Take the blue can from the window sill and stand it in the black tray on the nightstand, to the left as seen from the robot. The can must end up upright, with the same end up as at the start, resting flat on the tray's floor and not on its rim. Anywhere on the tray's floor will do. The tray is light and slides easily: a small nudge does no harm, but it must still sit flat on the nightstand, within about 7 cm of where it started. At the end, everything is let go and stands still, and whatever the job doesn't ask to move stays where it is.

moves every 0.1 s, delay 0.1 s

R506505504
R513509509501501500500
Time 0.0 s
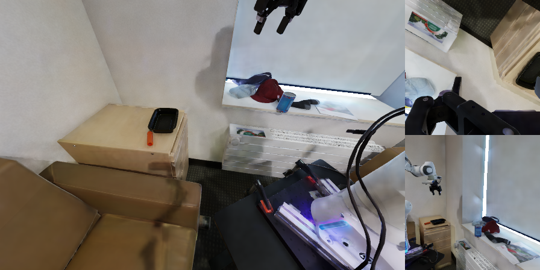C542 R547508372489596524410501455085e615444252

R523515516502503500500
R531520522503504500500
R536522525504504500500
R538523526505504500500
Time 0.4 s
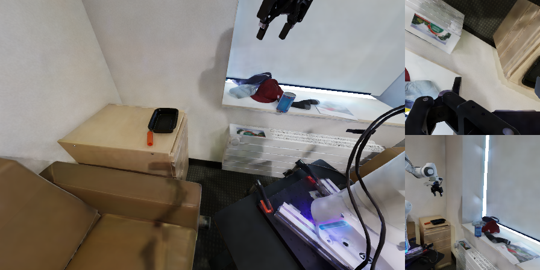C542 R554513376490596525409501459085e615444252

R538523526505505500500
R539522525506505500500
R539522525506505499500
R539522524506505499500
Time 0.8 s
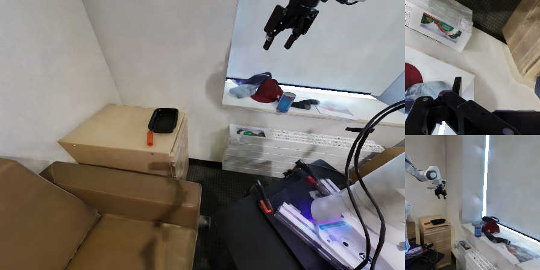C542 R564519383490595530406501465085e614443253

R539521524506506499500
R539521524506506500500
R539521524506507500500
R539521524506507500500
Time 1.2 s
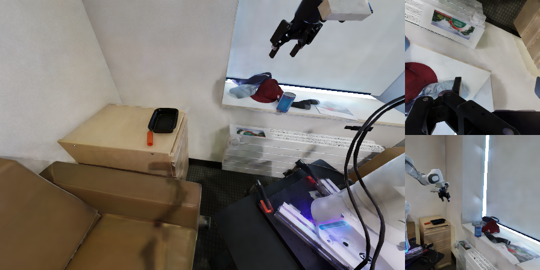C542 R575526390492593535404502473085e612443254

R540521524507507499500
R540521524507507499500
R540522524507508499500
R539522524506508499500
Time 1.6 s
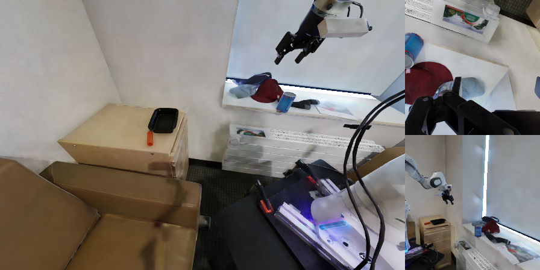C542 R585532396495591541402503480085e610442258

R539522524506509500500
R539521524506509500500
R539522525506510500500
R539522525507510500500
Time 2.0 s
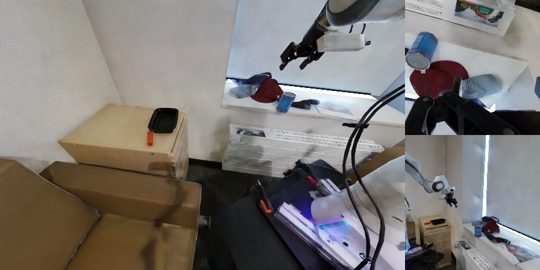C542 R596538403498589546401504488085e608440265

R538522525507510500500
R538523525506509500500
R538523524506509500500
R538523525506509500500
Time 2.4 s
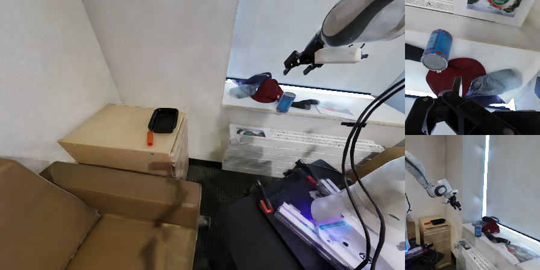C542 R607545409502586551400503498085e607439274

R538523526506509500500
R537523528506509500500
R537522530505509500500
R537523532505508500500
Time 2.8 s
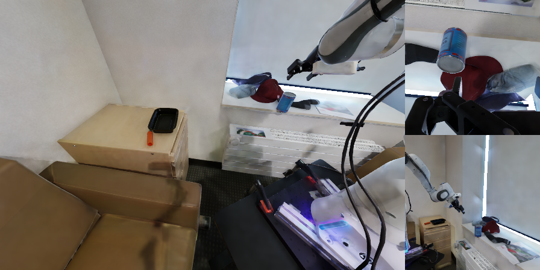C542 R617552414506583556400503507085e606439285

R535523533505508500500
R534524534505507500500
R533525534505507500500
R534526535505507500500
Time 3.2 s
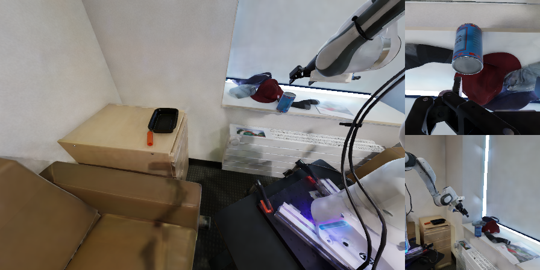C542 R627559421509581558401502514085e607442298

R531527536505506500500
R527527536505506500500
R521520530504505500500
R519518527503504500500
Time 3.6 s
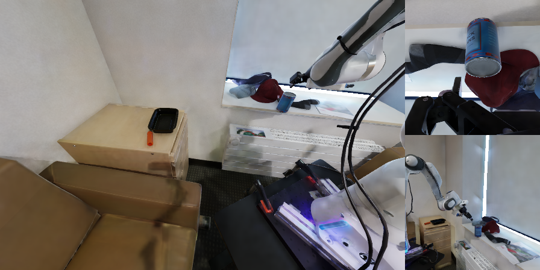C542 R634567428513579560402501519085e608446311

R516515524503503500500
R515512522503503500500
R513511520503503501500
R510509518503503501500
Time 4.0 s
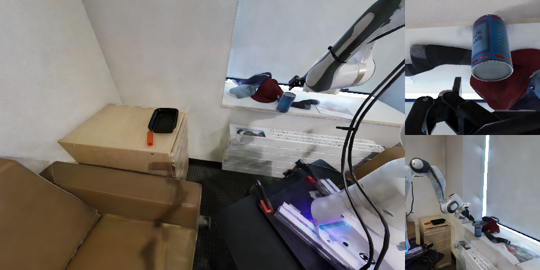C542 R638571432514578561402501521085e609450318

R508507517503502501500
R507506515503502501500
R506506515
R506506514
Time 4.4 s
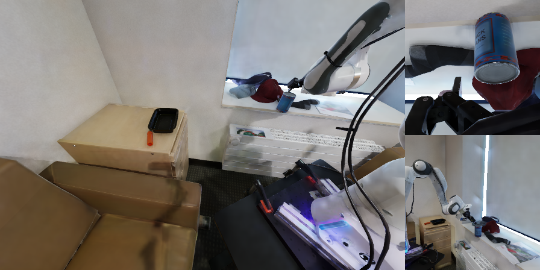C542 R639574435515578561402501522085e609452322

R505506514
R504503512
R504501510
R503499509
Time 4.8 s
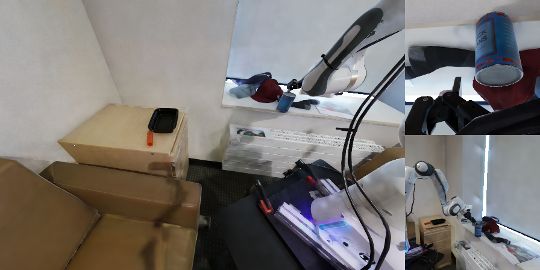C542 R640576437515578561403501522085e609454324

R503498508
R503497507
R503498507
R503498505
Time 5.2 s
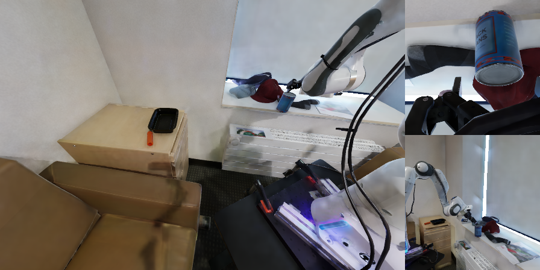C542 R640575437515577562403500523085e610454325

R502499504
R501500502
hold
hold
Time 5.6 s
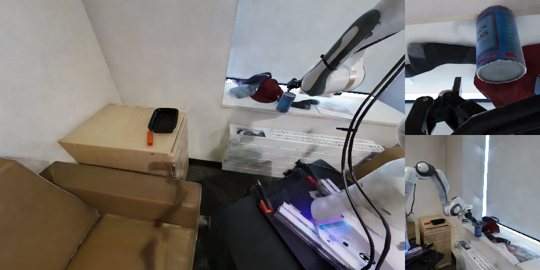C542 R641575439515577563403500523085e610455326

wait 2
R495506502499499500500
R490512504
R492518509
R495521513500498499500
R499522517
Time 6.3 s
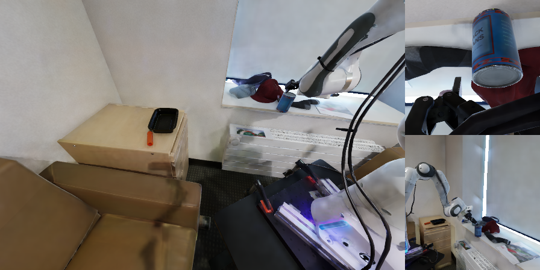C542 R638579440514577562403499523085e610457328

R502523519
R504522519
R504519518
R504515515
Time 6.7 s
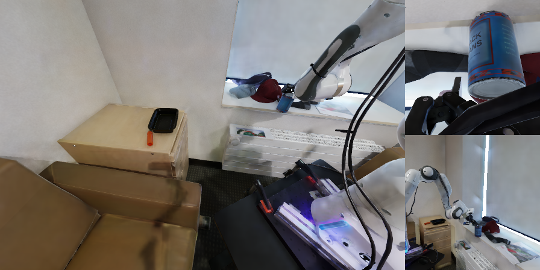C542 R639585444514577562402500521085e610462334

R503512513
R503509511
R502508510
R502508510
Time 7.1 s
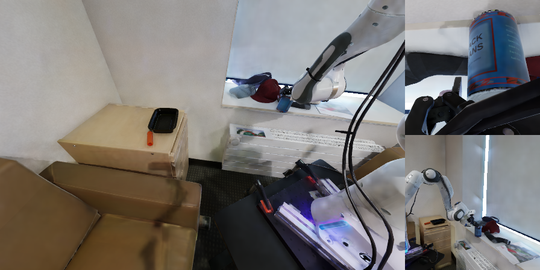C542 R639589447514577562402500521085e611465337

R502506508
R502506507
R502506507
R502504505
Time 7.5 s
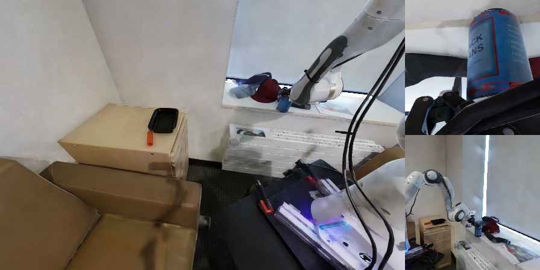C542 R640591449514577562402500521085e611467339

R501503504
R501501503
hold
hold
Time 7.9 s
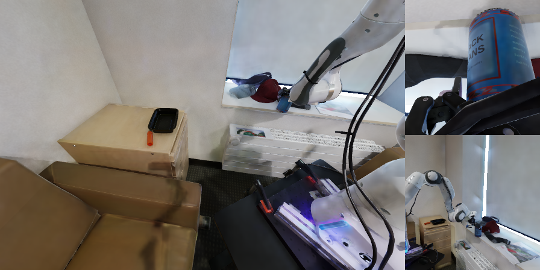C542 R640591450514577563402500521085e611468340

hold
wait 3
R500500500500500500460
R500501500500500500460
R500501500500500500460
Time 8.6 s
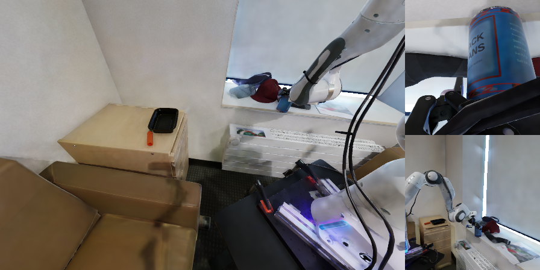C542 R640591450514577563402500521075e611468340

R500501500500500500460
R500501500500500500460
R500501500500500500460
R499492500
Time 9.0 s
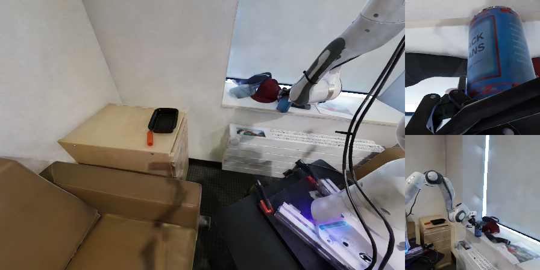C542 R640591450514577563402500521075e611468340

R499483500
R490471498500498500490
R482460496499497500490
R470456493499495500490
R461456488499493499490
R454462482499492499490
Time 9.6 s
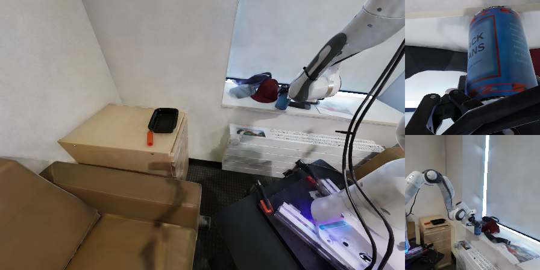C542 R634585452511576564402498519075e610465337

R450469478498491498490
R450474477498491498490
R452476477498491498490
R455477478498491498490
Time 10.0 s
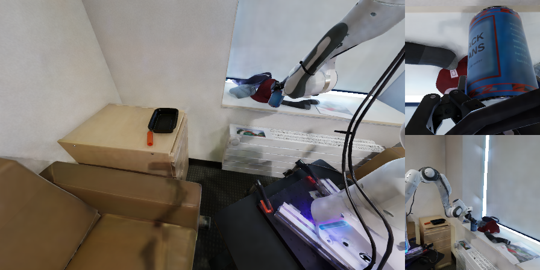C542 R618582449505576564401498510075e605461333

R456477479499491498490
R457478479499491498490
R455479480500491498490
R455479480500491498490
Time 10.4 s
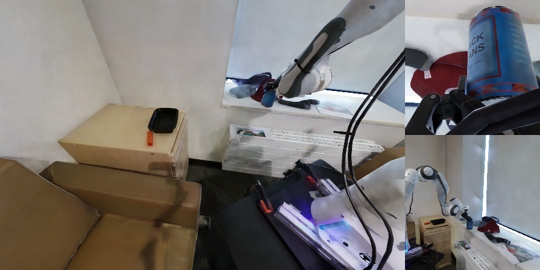C542 R604581445500577564400498502075e601458330

R454479481500491498490
R454479481501491498490
R455479482501491498490
R456480482501491498490
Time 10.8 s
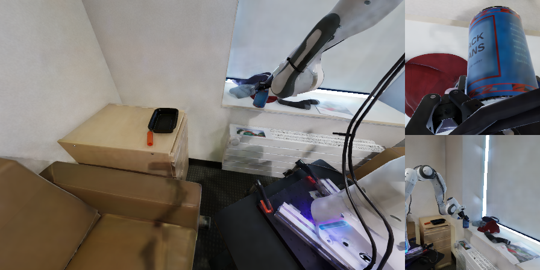C542 R589580442495578563400498493075e596457328

R457480482501490498490
R457480482502490498490
R457480483502490499490
R456480483502490499490
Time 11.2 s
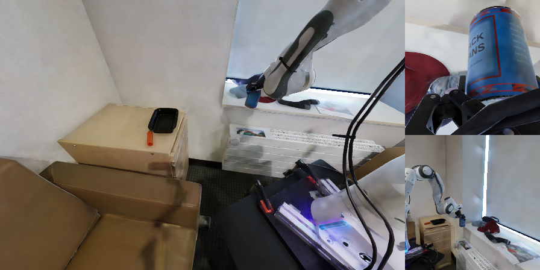C542 R575580438489578562401499484075e591456326

R455481483502490499490
R455481484502490499490
R454481484502491499490
R454481484502491499490
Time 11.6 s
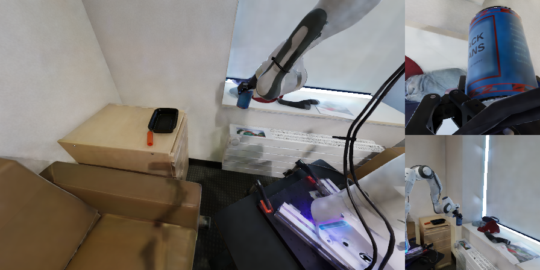C542 R561580435484578561403499475075e588456325

R454481485502490499490
R454482485502490499490
R455482487502490499490
R456482489502491499490
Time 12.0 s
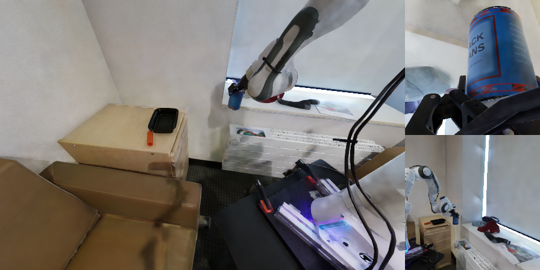C542 R547580431478578559406499467075e583456324

R454482490502491499490
R454483491502491499490
R453485492502490499490
R453488492501491499490
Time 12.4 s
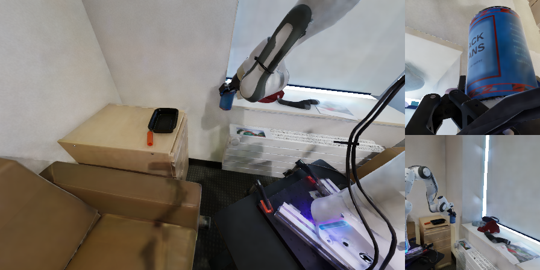C542 R533578427472577558409498459075e580456322

R453490494501491498490
R453491494501491498490
R452492495501491498490
R451492495501491498490
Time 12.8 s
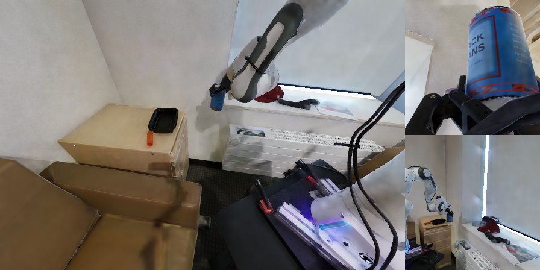C542 R519579423467577555413498451075e576457322

R451492495501491498490
R451492496501491498490
R451492496501491498490
R451492496502492498490
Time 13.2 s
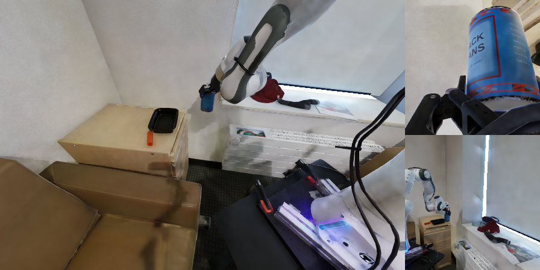C542 R504579420463577552417498444075e571459322

R451492496502492499490
R450493495502492499490
R451494496501492498490
R451494496501492498490
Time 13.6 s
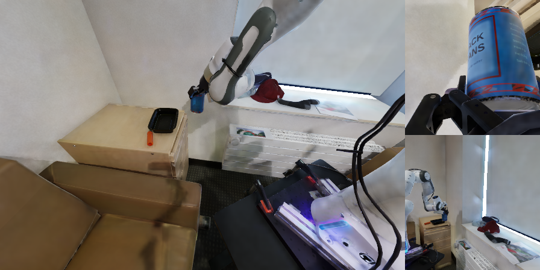C542 R490580417459577549421498438075e566462322

R450494497502492498490
R449494497502492499490
R449495496502492499490
R449496496502493498490
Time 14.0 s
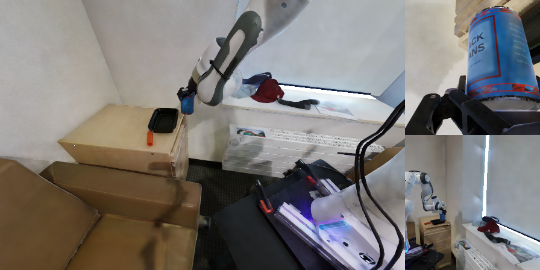C542 R476581414456577546426498433075e561466323

R449497496502493498490
R448497496502493498490
R451497498502493498490
R463496501502495499490
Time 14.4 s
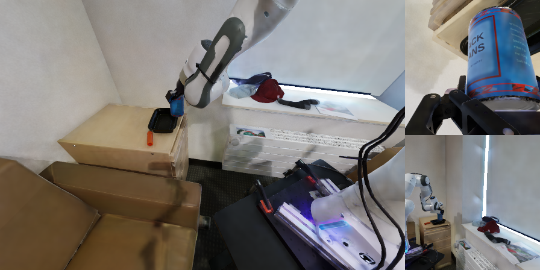C542 R462584411453577543430498429075e556471323

R468496502502495499490
R472496503502496499490
R474496502502496498490
R476494501502496498490
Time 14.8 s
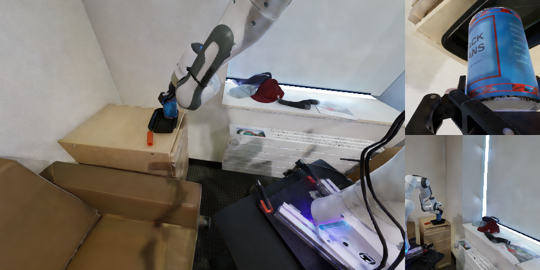C542 R455586410452577542432498427075e553475324

R478493500502496498490
R482492501502497498490
R484492501502497499490
R485493501502497499490
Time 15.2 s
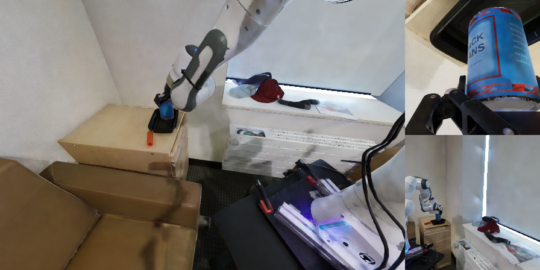C542 R451587409451577541434498425075e550478324

R486493501502497499490
R486493501502497498490
R488491501502497498490
R490490501502498498490
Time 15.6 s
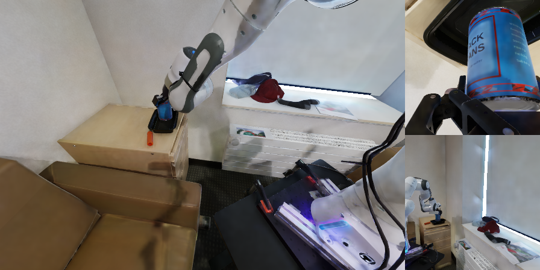C542 R448589409451577541434498425075e549479324

R492488502502498498490
R494488502
R495488503
R496488502
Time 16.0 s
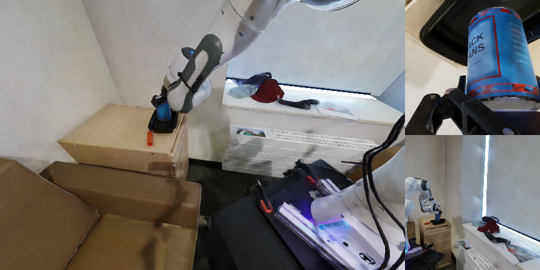C542 R447589409451577541435498424075e549480324

R496489502
R498491501
R501494500
R503496499
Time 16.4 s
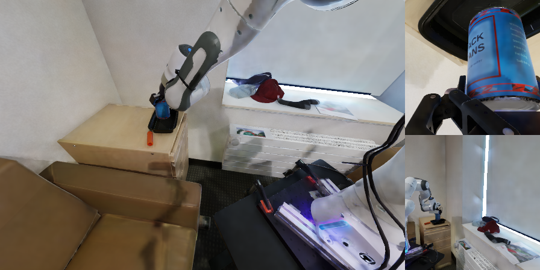C542 R445586410451577541436500423075e548480324

R504498499
R504499499
R504500498
R503500497
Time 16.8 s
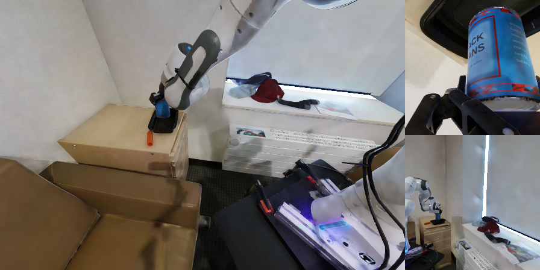C542 R446586410451577542436501424075e548480323

R503501497
R502500497
R502500498
hold
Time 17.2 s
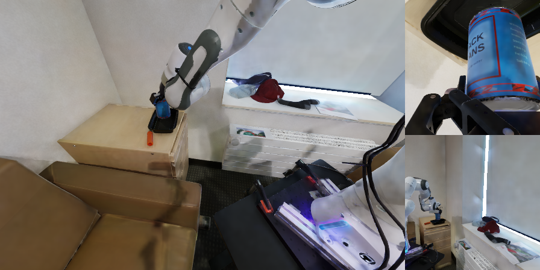C542 R446586410452577541436501424075e549479323

hold
hold
hold
hold
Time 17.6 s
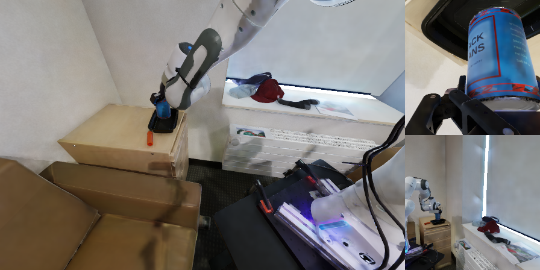C542 R447586409452577541436501424075e549479323

R498506502
R498512503
R498519504
R497525506
R496529506
R494530508
R492523509501500503490
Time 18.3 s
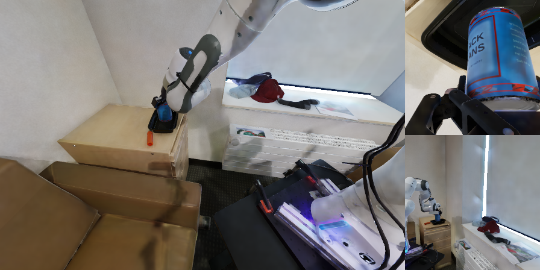C542 R448592408453579540436501424075e548481324

R491520510502500503490
R490518511502500503490
R489515510502500503490
R489514510502500503490
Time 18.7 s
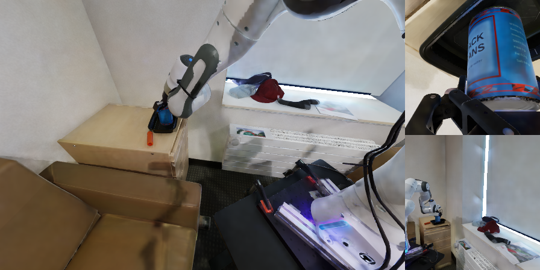C542 R449597408454579540435500424075e547484325

R490514510502500504490
R490512510502500504490
R490512509502500503490
R490513509502500503490
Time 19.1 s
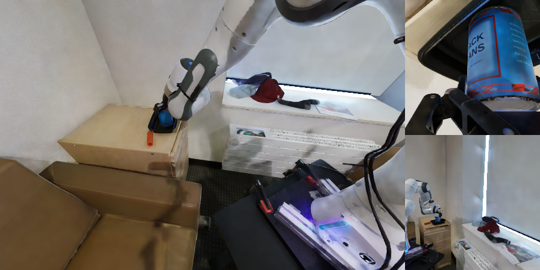C542 R449599408453579540435500424075e546486325

R490512509502500503490
R490512509502500503490
R490510508502500503490
R490508508502500503490
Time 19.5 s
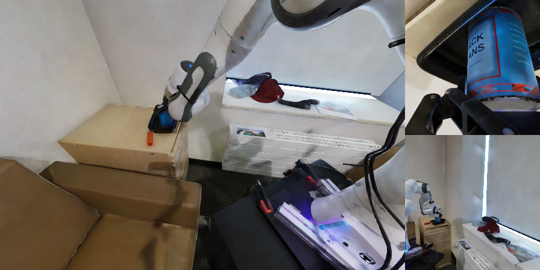C542 R448601409453579540435500424075e546487326

R491508508502500503490
R491508508502500503490
R491508507502500503490
R493508507
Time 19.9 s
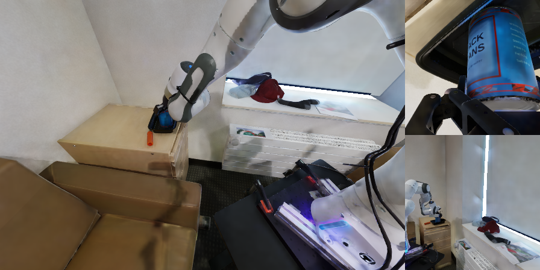C542 R447601409452578541435500424075e545488326

R495508505
R497508503
R499508502
R501508500
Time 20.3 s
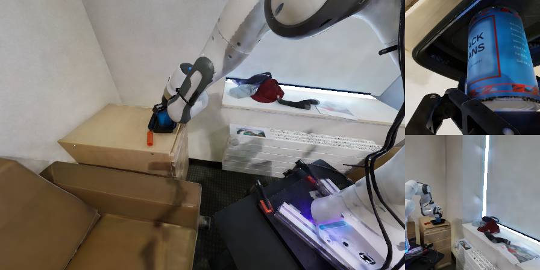C542 R446601411451576542435500424075e545490327

R502508499
R503508498
R503508498
R503508498
R502504498499500499514
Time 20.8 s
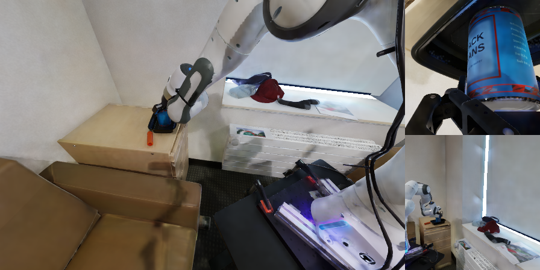C542 R445601411450576542435500424075e545491327

R502500497499500499510
R502500497499500499510
R503499496499500499505
R506493494
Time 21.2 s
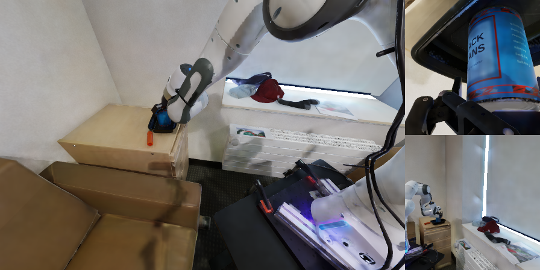C542 R445601411450576542435500424085e545491327

R509487491
R515477486
R521468481
R526461477
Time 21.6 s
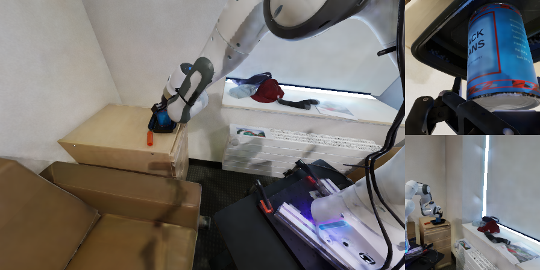C542 R445598411449575542436500424085e545488326

R530457473498500497500
R532456472498500497500
R533456471498500497500
R531462472498500497500
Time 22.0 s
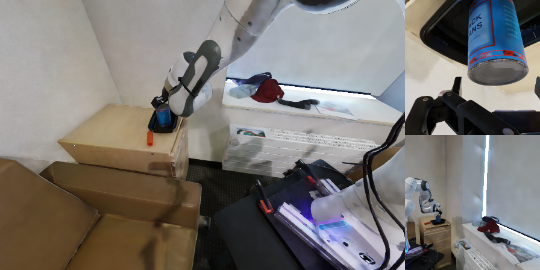C542 R449587408449574543435500424085e549479323

R530467474498500496500
R526478477497500496500
R522487480497500496500
R519494483497499496500
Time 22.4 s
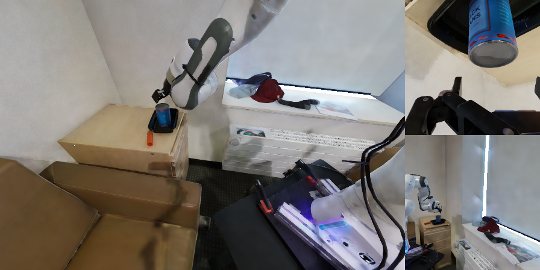C542 R452579405449574543435499424085e552472320

R517498485497499496500
R515499486497499496500
R514498486497499496500
R513497487498500497500
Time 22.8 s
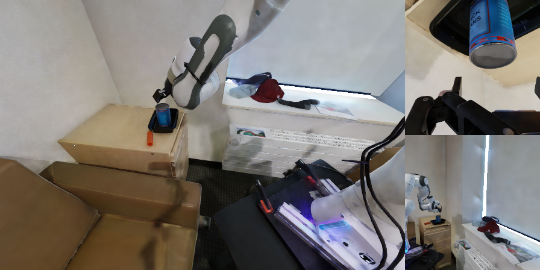C542 R454579404449575542435499424085e554470319

R510496490498500497500
R507498493
R503500496
hold
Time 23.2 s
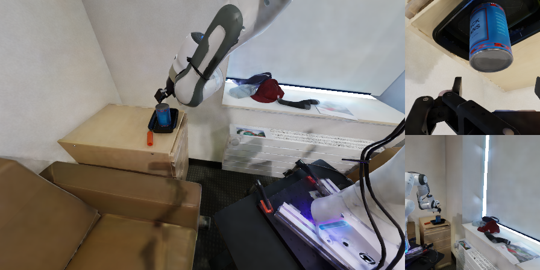C542 R457578401451577541435500424085e555467318

R498502501
R497502502
R497502503
R497502503
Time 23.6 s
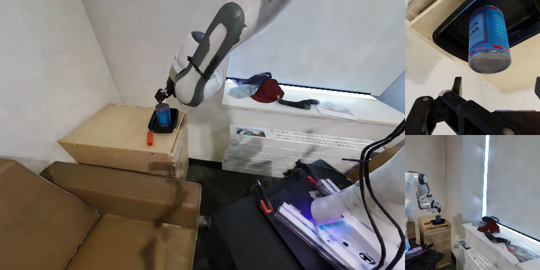C542 R457578401452578540436500423085e556467317

R497502504
R498502504
R498502504
R498502504
R497501503
R496501503
R497500502
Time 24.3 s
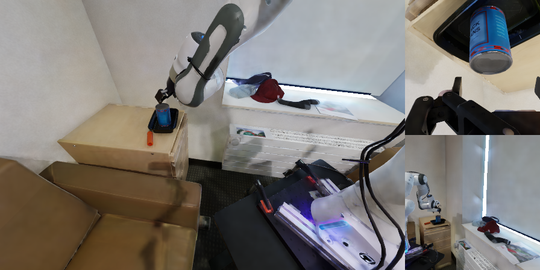C542 R457579401452578541436500423085e555467318

R498500501
hold
hold
hold
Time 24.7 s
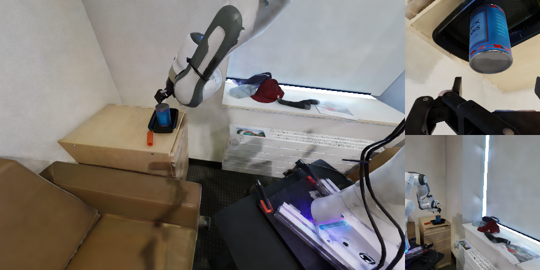C542 R456579402452577541436500423085e555467318

hold
hold
hold
hold
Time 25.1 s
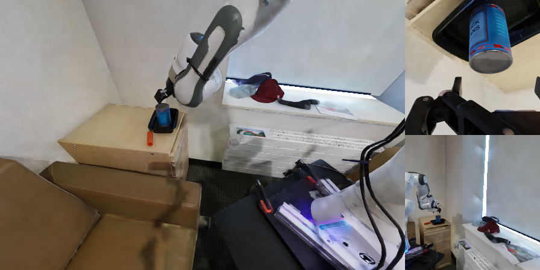C542 R456579402452577541435500424085e555467318

hold
hold
hold
hold
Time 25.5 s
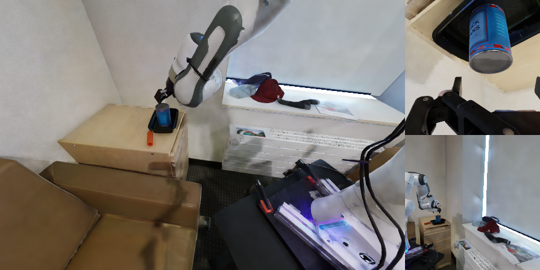C542 R456579402452577541435500424085e555467318

hold
hold
hold
hold
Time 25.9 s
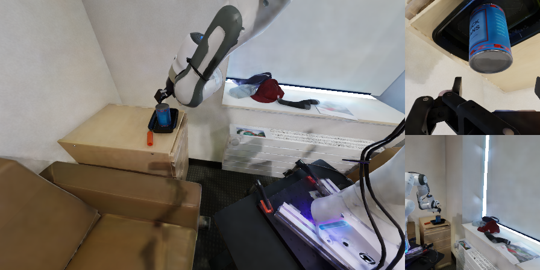C542 R456579402452577541435500424085e555467318

done
